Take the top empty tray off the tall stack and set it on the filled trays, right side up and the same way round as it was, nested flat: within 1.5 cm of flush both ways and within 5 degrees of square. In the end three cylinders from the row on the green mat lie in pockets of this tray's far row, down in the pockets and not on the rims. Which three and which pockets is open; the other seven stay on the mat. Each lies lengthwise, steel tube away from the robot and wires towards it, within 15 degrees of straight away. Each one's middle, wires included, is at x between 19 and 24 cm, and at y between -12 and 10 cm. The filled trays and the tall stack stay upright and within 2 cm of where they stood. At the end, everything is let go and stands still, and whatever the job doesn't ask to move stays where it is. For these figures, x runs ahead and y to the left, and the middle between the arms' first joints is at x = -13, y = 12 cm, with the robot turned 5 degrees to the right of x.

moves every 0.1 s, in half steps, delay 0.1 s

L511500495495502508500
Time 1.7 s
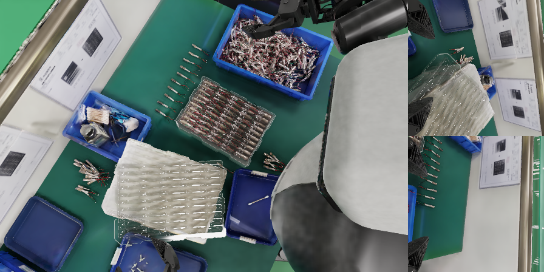C579 R524660368422556527532499595093e616654291 L454662215446556562577503564092e568625147

L524498493492506514500
L554502488485512525500e574374487
L571502482481516538500e581340495
L594516473475518539500
L599516470473518540500
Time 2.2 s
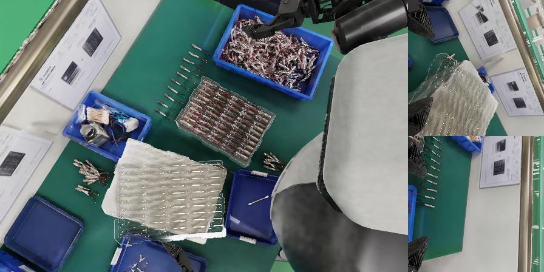C579 R524660368422556527532499595093e616654291 L462658213437548562578532554092e580603146

L596514472476516541500e516382500
L592512474476518541500e499408491
L592516482475520539500
L587516485474518542500
L584518491476516545500e497472499
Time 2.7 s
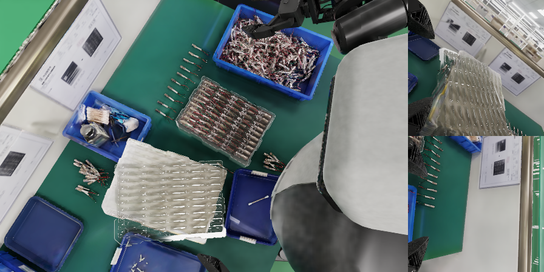C579 R524660368422556527532499595093e616654291 L484659208430534563562573529092e587581149

L584522500476518545500e495480496
L584530515477518542500
L582534523475518543500
L576534529478516544500e505518504
L575534531479516543500e502524499
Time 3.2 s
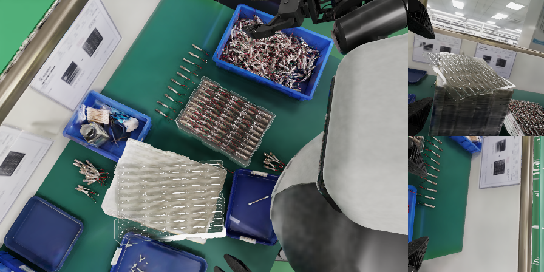C579 R524660368422556527532499595093e616654291 L505665210430519569526597500092e588579151

L559526527485512530500
L542520519491508520500
L517510508496502509500e496510493
L505506504e490504487
L502500503
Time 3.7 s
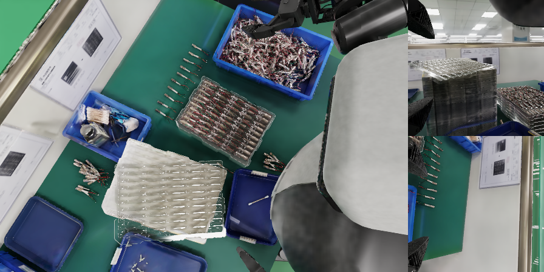C579 R524660368422556527532499595093e616654291 L515670214433511573504599488092e589583151

hold
hold
hold
L496512505507500507484
L490522511513500513484
L479534520520500518460e468602478
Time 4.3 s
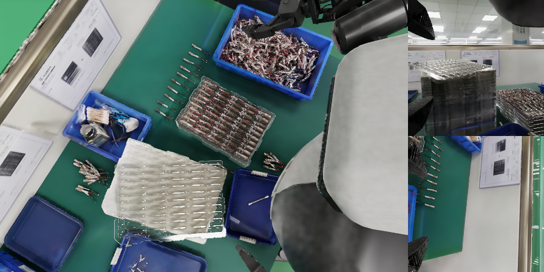C579 R524660368422556527532499595093e616654291 L515671215433507574502600492086e587587150

L473538526523500523467e452618475
L476528533518502517463
L474516534510500508478
L476504526505500504480e468530482
L479500522503500501488e462520472
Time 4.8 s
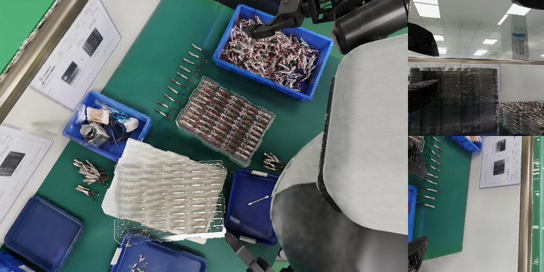C579 R524660368422556527532499595093e616654291 L509677220433489573489599505039e581607148

L493498519502504499465
L499496510503502501470
L498498501500500500480
Le484502486
L498498501500500500494e484502486
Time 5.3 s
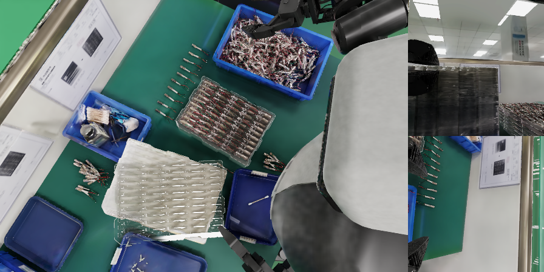C579 R524660368422556527532499595093e616654291 L507677223433488573489599506006e576609144

L502500503500502500494
L500500500501500502494
hold
hold
hold
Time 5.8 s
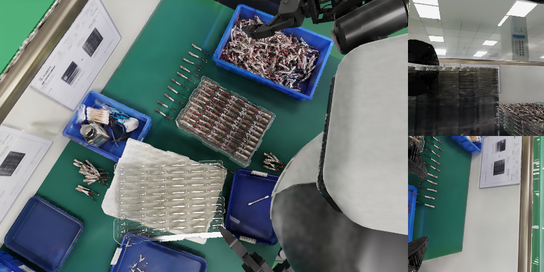C579 R524660368422556527532499595093e616654291 L507677223433488573488599506006e575610143

hold
hold
hold
L503488505
L505474509
L518460526499506498494
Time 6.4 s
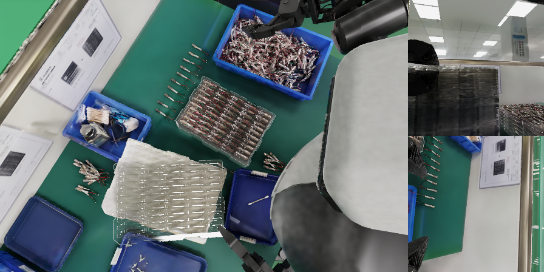C579 R524660368422556527532499595093e616654291 L507675224433487573488599506006e574609142

L528452542499510498494e482468471
L536464567499522498494e464490468
L548484590501532497494
L549492596501534497494
L548494597499534498494
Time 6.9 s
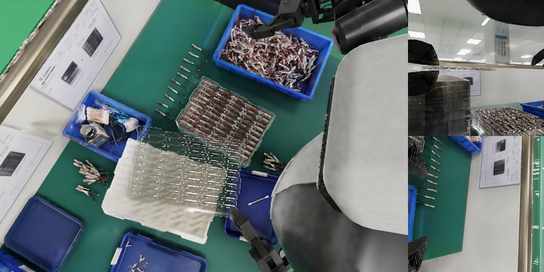C579 R524660368422556527532499595093e616654291 L515669239446490584491599506006e570607138

L545492597499536498494
L545492597501536497494e455548495
L543506593499534498494
L544520591498532497494
L531552570492522495494
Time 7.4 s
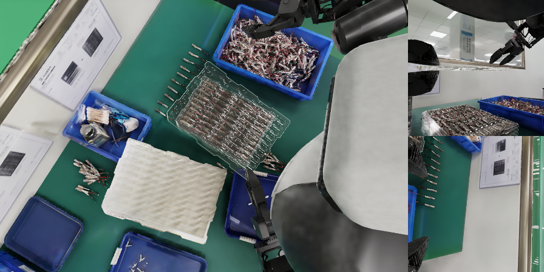C579 R524660368422556527532499595093e616654291 L527671263474494596496600505006e561618138

L521578550490516495494
L510594529488508491494
L501596518486502492494
L501580509490500495494
L501560506
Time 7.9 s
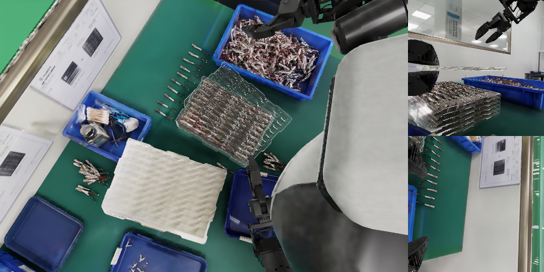C579 R524660368422556527532499595093e616654291 L531691272483505598502600495006e557631145

L502542503
L502530503
L501514502
L501504502
hold
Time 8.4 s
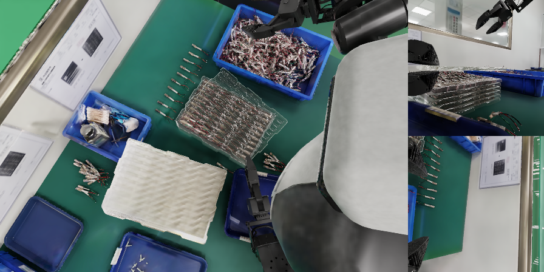C579 R524660368422556527532499595093e616654291 L531699273483506598503600494006e557635149

hold
L501500502499496498494
hold
L503502501500490500494
L498502501500484500494
L503502501499482498494
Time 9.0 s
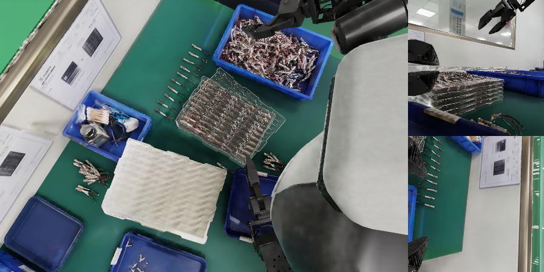C579 R524660368422556527532499595093e616654291 L530699273478506597503600495006e559635150

L501502502497480499494e521496511
L501502502497482499494e515498509
L508502505499486498494
L501502502498488501494
L503502501497490499494
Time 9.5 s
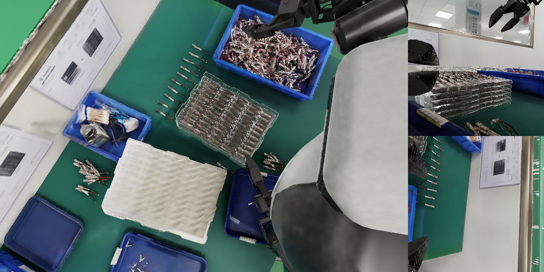C579 R524660368422556527532499595093e616654291 L530699274465507594503600494006e565634153

Le493502497
Le487504494
hold
hold
hold
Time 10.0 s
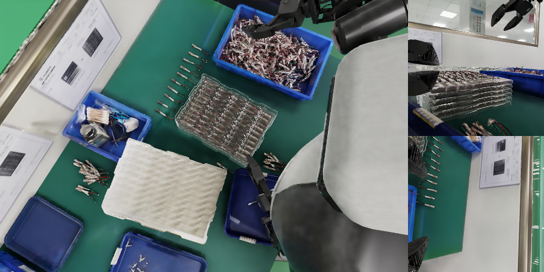C579 R524660368422556527532499595093e616654291 L531699274462508592504600493006e565634154

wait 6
R489506493 L500500500500500500514
R477514486499502498500 L500500500500500500508
R451528466497504495489 L500500500500500500505
R431538453497506495489 Le480508491
R410544438495504496481 L505502490e479502485
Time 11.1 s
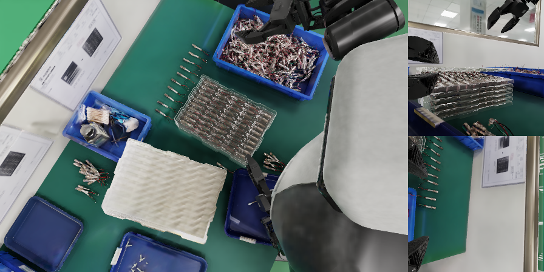C579 R519665365424558530536498593089e613655290 L530699273461508592504600493014e565634154

R406552433494504494486e455512495 L514504484497504499500
R399552430494504494481e447512495 L515510475493500497500
R402552431494504494487 L516508472493500497500
R402552431494504494481 L515508467493500497500
R405552432495506491487 L512506467493500497500
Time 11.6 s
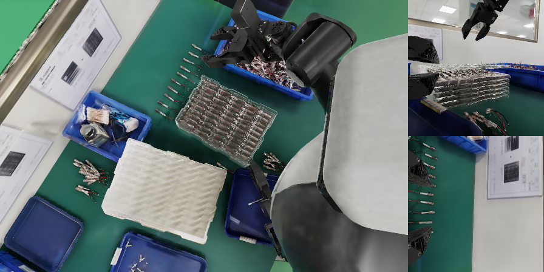C579 R496678350430563533542499591063e600658287 L534701269462512592505599490014e562631149

R407554435495506491482 L501490455492508498509e464470449
R410554440495504491487 L491472442492514498509e439458427
R418560447492504486484 L485460437492518498517
R420562450491504485489 L488458437492520498512
R426566459490504483486 L487466452495516499512
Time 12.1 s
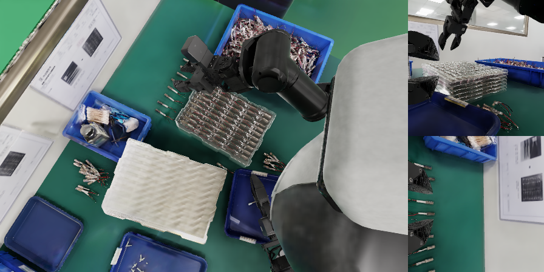C579 R475693335439572533547500588040e586658293 L533696256472519594506598482027e553623137

R436574460488504480491 L490476464496510500507
R441572465489504478489 L496488482
R445568468489502478492 L498496492
R459550476492500484493 L496500498
R473534486495500489500 L495500499
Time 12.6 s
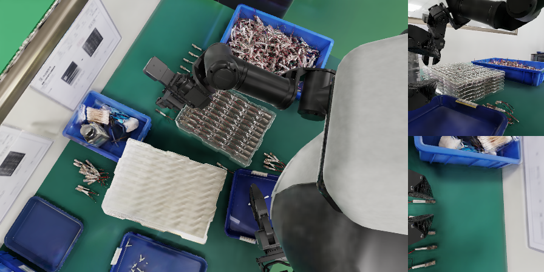C579 R460711326454585527551501586024e569654303 L532692250479521595505598479036e545616130

R486516492499500494500 L496500498
R493504497
R497498499
hold
hold
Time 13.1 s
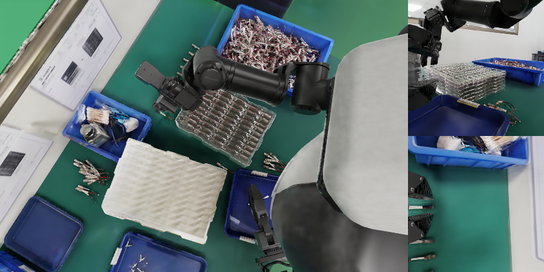C579 R457714324457587526551500586021e564652306 L532692250478521595505598479036e544616130

hold
R500510500
R502522499
R507536500
R510544501e515498528
R509536499e512496535
R508524505
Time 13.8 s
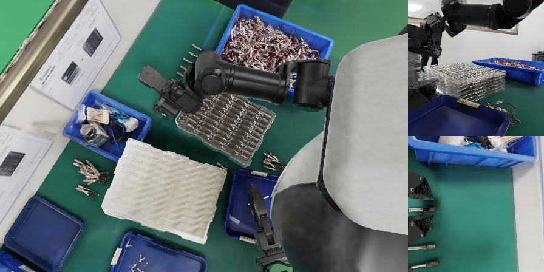C579 R458720324457587525551501586021e565652308 L532692250478521595505598479036e544616130

R499508503500500500479
R501504502500500500479
R500500504500500500486e503494524
R502500503500500500494e503494524
R502502508502500499494
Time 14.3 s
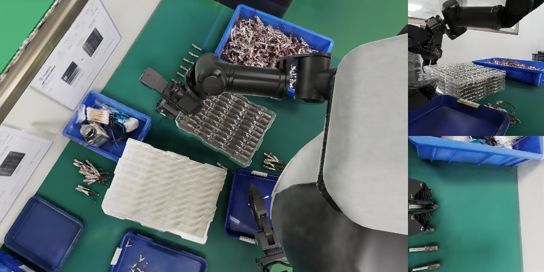C579 R458722324457587525551501586007e566651312 L532692250478521595505598479036e544616130

R501502502500500500494
hold
hold
hold
R501484502
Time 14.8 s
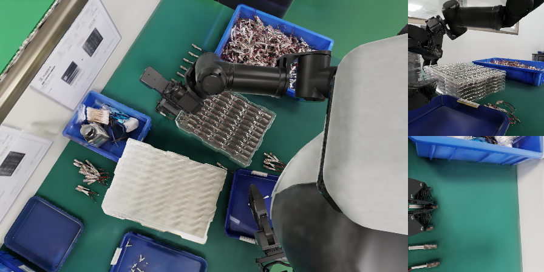C579 R458722324457587525551501586007e566651313 L532692250478521595505598479036e544616130

R501470502
R497438502
R497414502e495490522
R503400493e502492522
R519402493
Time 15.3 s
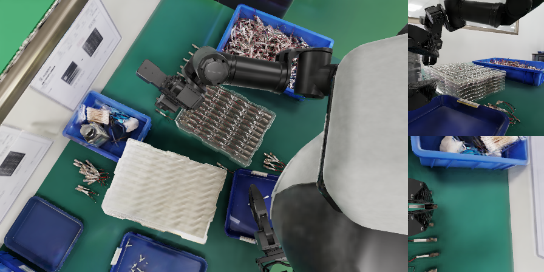C579 R459712323458587524551501586007e565650315 L532692250478521595505598479036e544616130

R554442469
R581478453
R603506442e597526490
R602508445e598518496
R581514456502496499494
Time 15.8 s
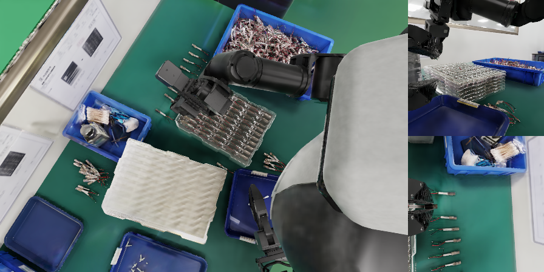C579 R476699315457586526551500586007e579654313 L532692250478521595505598479036e544616130

R559520462
R532520483
R515522491
R505512497
R503506498
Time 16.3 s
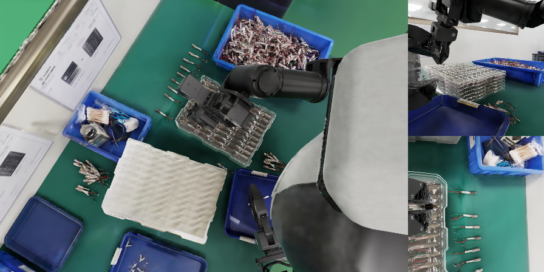C579 R486703309457586525550500587007e591656312 L532692250478521595505598479036e544616130

hold
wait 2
R501504497
R501506497
R501506497500500500514
R500502500500500500509
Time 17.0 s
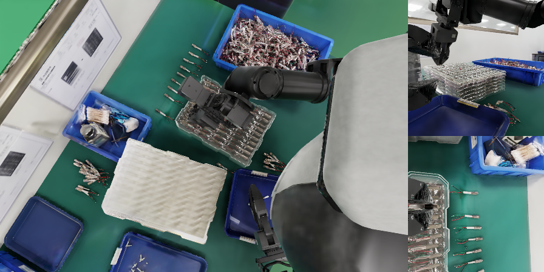C579 R487704309457586525550500587007e591656312 L532692250478521595505598479036e544616130

R498488501499500498508
R496474505e489496516
R490470541499498503500e491488538
R492478575
R496488608503498501500
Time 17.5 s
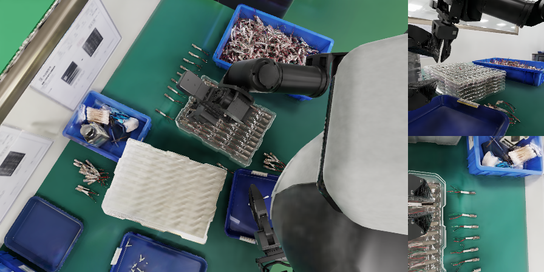C579 R486701310457587523549501587016e590655315 L532692250478521595505598479036e544616130

R494496614
R495498622503500501500
R496496620502498499500
R497496621
R494496621501498502500
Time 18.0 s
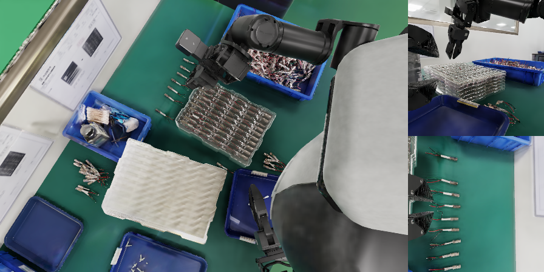C579 R485701340456587522546500589016e591647331 L532692250478521595505598479036e544616130

R494506616501498502505
R494514614502498499505
R487538578
R484562547
R487560513e484508489
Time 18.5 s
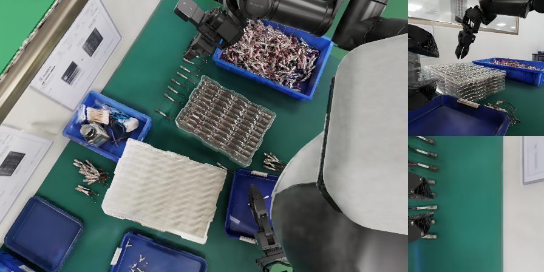C579 R483706365455586522545500589020e589639342 L532692250478521595505598479036e544616130

R490544503e486512488
R492518498
R497506499
R496498498
R496498498
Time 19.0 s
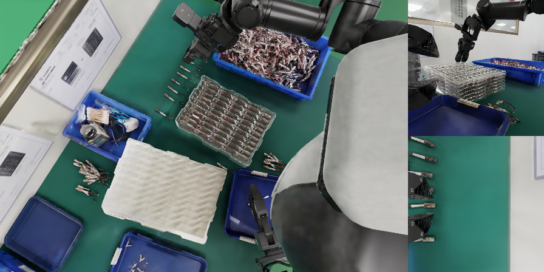C579 R481714366456587522544500590020e586640341 L532692250478521595505598479036e544616130

R496498498
R496498498
R496498498
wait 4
R500512500
R500524500500498500500
R503538498500496500500
R505542497
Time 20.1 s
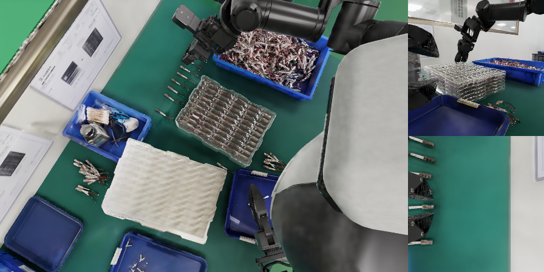C579 R481715366455587522544500590020e586640340 L532692250478521595505598479036e544616130

R509536499
R509526499
R503512498501498497480
R503506498501498497480
R500502500500500500487
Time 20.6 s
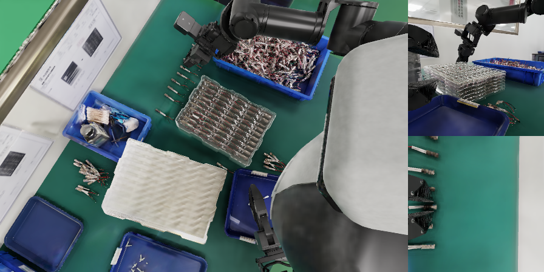C579 R481722366455587521542500591010e586641340 L532692250478521595505598479036e544616130

R501502502500500500494
R503502501500500500494
R503502501500500500494
R503486501
R500470500
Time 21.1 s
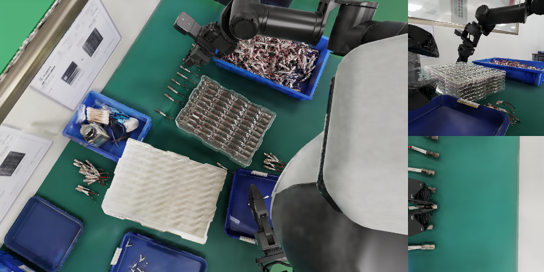C579 R481722365455587521542500591007e586641340 L532692250478521595505598479036e544616130

R498436504
R499412505
R499396494
R505398478
R518440437501504502494e513530464
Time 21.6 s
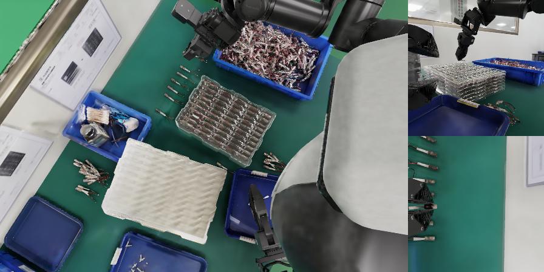C579 R482704363456587521542500591007e588640340 L532692250478521595505598479036e544616130

R527478406499508503494e526546442
R538506378496506500494
R540506384498506501494
R535504385498504501494
R536506387497504499494
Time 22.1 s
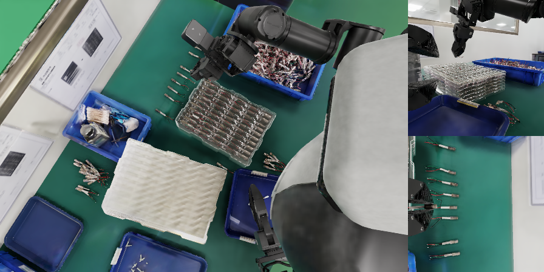C579 R489699343456586525548499588007e593648329 L532692250478521595505598479036e544616130

R529514412
R521522438498502501494
R513522471
R508522483
R503512498
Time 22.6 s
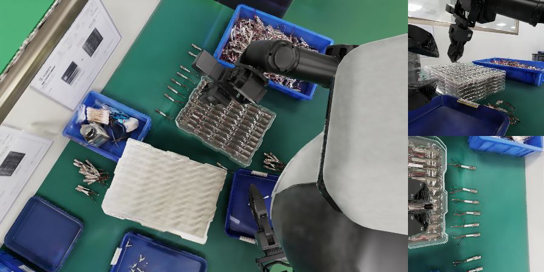C579 R495703325456586525550500587007e600653317 L532692250478521595505598479036e544616130

R504506500
hold
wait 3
R500500500500500500514
R500500500500500500509
R498484504500500500508
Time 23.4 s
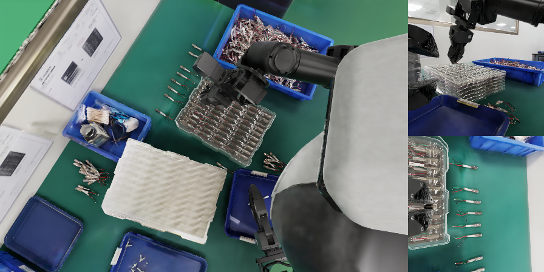C579 R496704324456586525550500587011e601653318 L532692250478521595505598479036e544616130

R494470506
R486470546
R483480580
R485490614
R485494622
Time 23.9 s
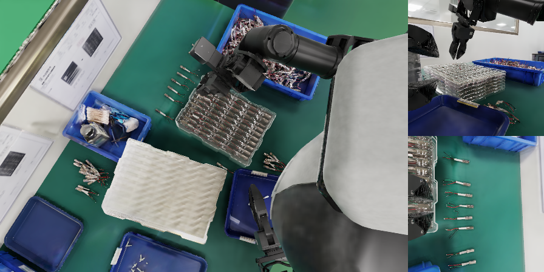C579 R494700334456587524549501587016e598651323 L532692250478521595505598479036e544616130

R485496626
R485496626
R484506620502500499505
R484514615502500499505
R483542580
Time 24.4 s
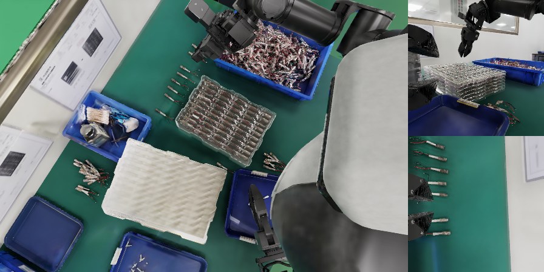C579 R490701363456587524549501587018e594643337 L532692250478521595505598479036e544616130

R480564547
R487564513
R490546506
R491522501
R496506498
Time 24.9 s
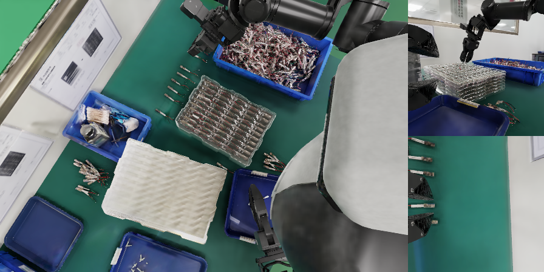C579 R487713373457587525549500587020e590640341 L532692250478521595505598479036e544616130

R497498499
R497498499
R497498499
R497498499
R497498499
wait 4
R499512498
R499524498
R503538498
R505544497
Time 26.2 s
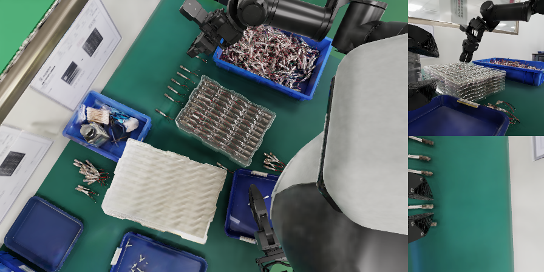C579 R485716373456586525549500587020e590641340 L532692250478521595505598479036e544616130

R505538497
R507528496
R503514498499500498480
R503506498499500498480
R503502498500500500487
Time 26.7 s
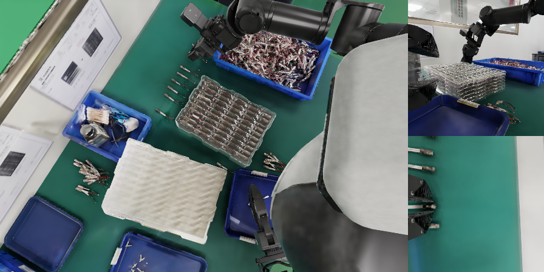C579 R486722373456587525550500587010e589641339 L532692250478521595505598479036e544616130

R502502499500500500494
R504504500500500500494
R504504502502500499494
R503502501
R503486501
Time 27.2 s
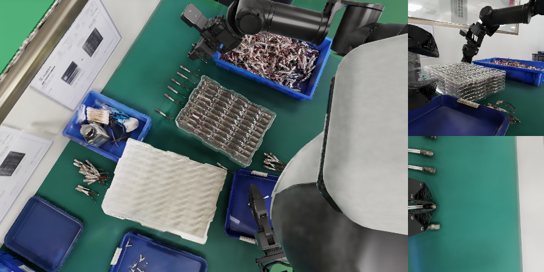C579 R486722373456586525549500587007e589641339 L532692250478521595505598479036e544616130

R503472501
R499438503
R499414503
R498400492
R502400480
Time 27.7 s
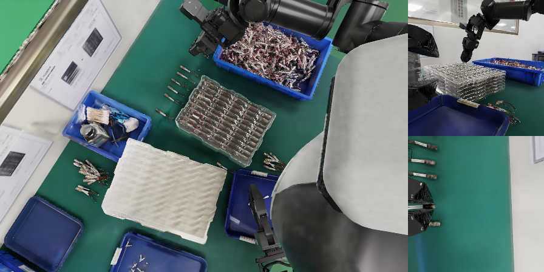C579 R487710371457587525549499587007e591641340 L532692250478521595505598479036e544616130

R515438440
R525476407
R538504381
R537506384
R535506388
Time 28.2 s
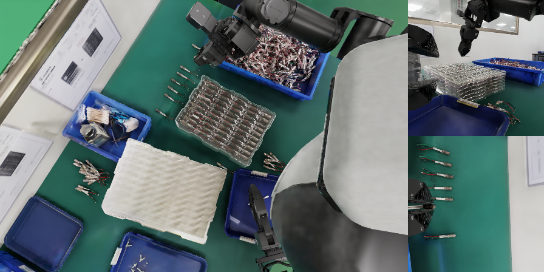C579 R493699353457586526550499587007e596646332 L532692250478521595505598479036e544616130

R534506390
R528514415
R519522439
R513522471
R507522484
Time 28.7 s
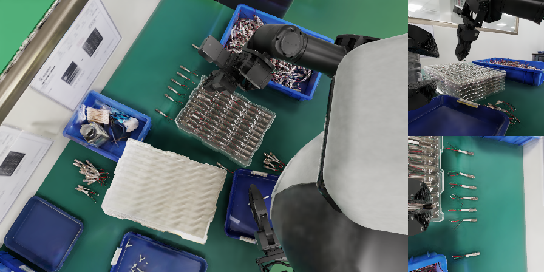C579 R499702334457586526550499587007e604651321 L532692250478521595505598479036e544616130

R502512496
R503504498
hold
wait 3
R500500500500502500514
R500500500500502500509
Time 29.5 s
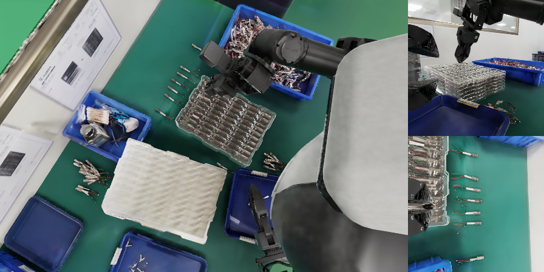C579 R500704332457586525550500587007e605651320 L532692250478521595505598479036e544616130

R498486501498500501509
R495472503
R495456531503500505517
R493446551506498510516
R500448570510498513528
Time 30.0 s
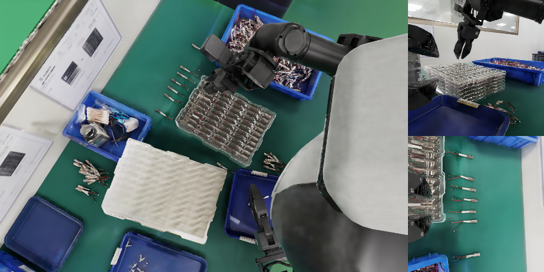C579 R500700333455586524549501587020e605651321 L532692250478521595505598479036e544616130

R502452576509498515521
R505466562507498512521
R506476545507500507512
R504488521504500502507
R502496508
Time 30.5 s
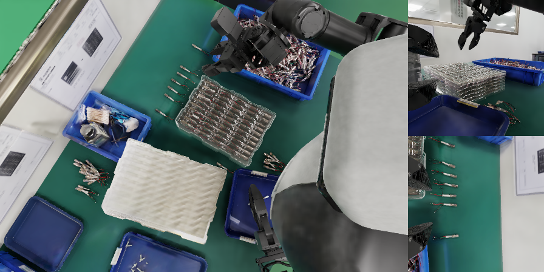C579 R500689348446579529547500588054e612645329 L532692250478521595505598479036e544616130

hold
hold
hold
hold
hold
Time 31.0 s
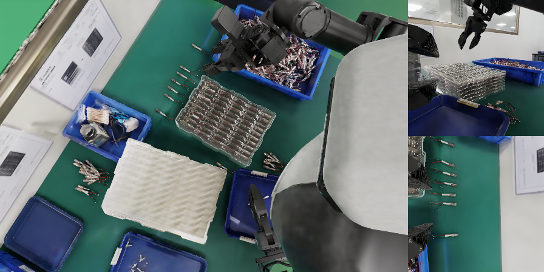C579 R500689349446579529547500588055e612645329 L532692250478521595505598479036e544616130

hold
hold
hold
hold
hold
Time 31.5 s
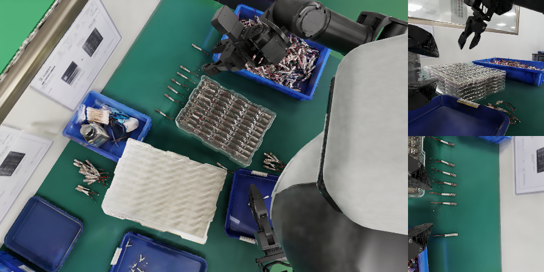C579 R500689349446579529547500588055e612645329 L532692250478521595505598479036e544616130

hold
hold
hold
hold
hold
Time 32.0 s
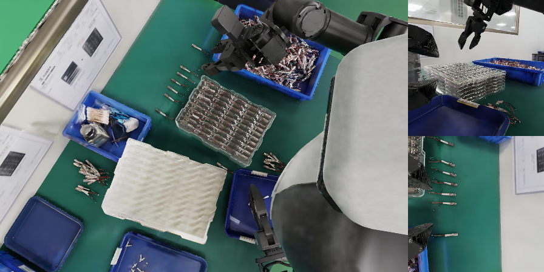C579 R500689349446579529547500588055e612645329 L532692250478521595505598479036e544616130

done
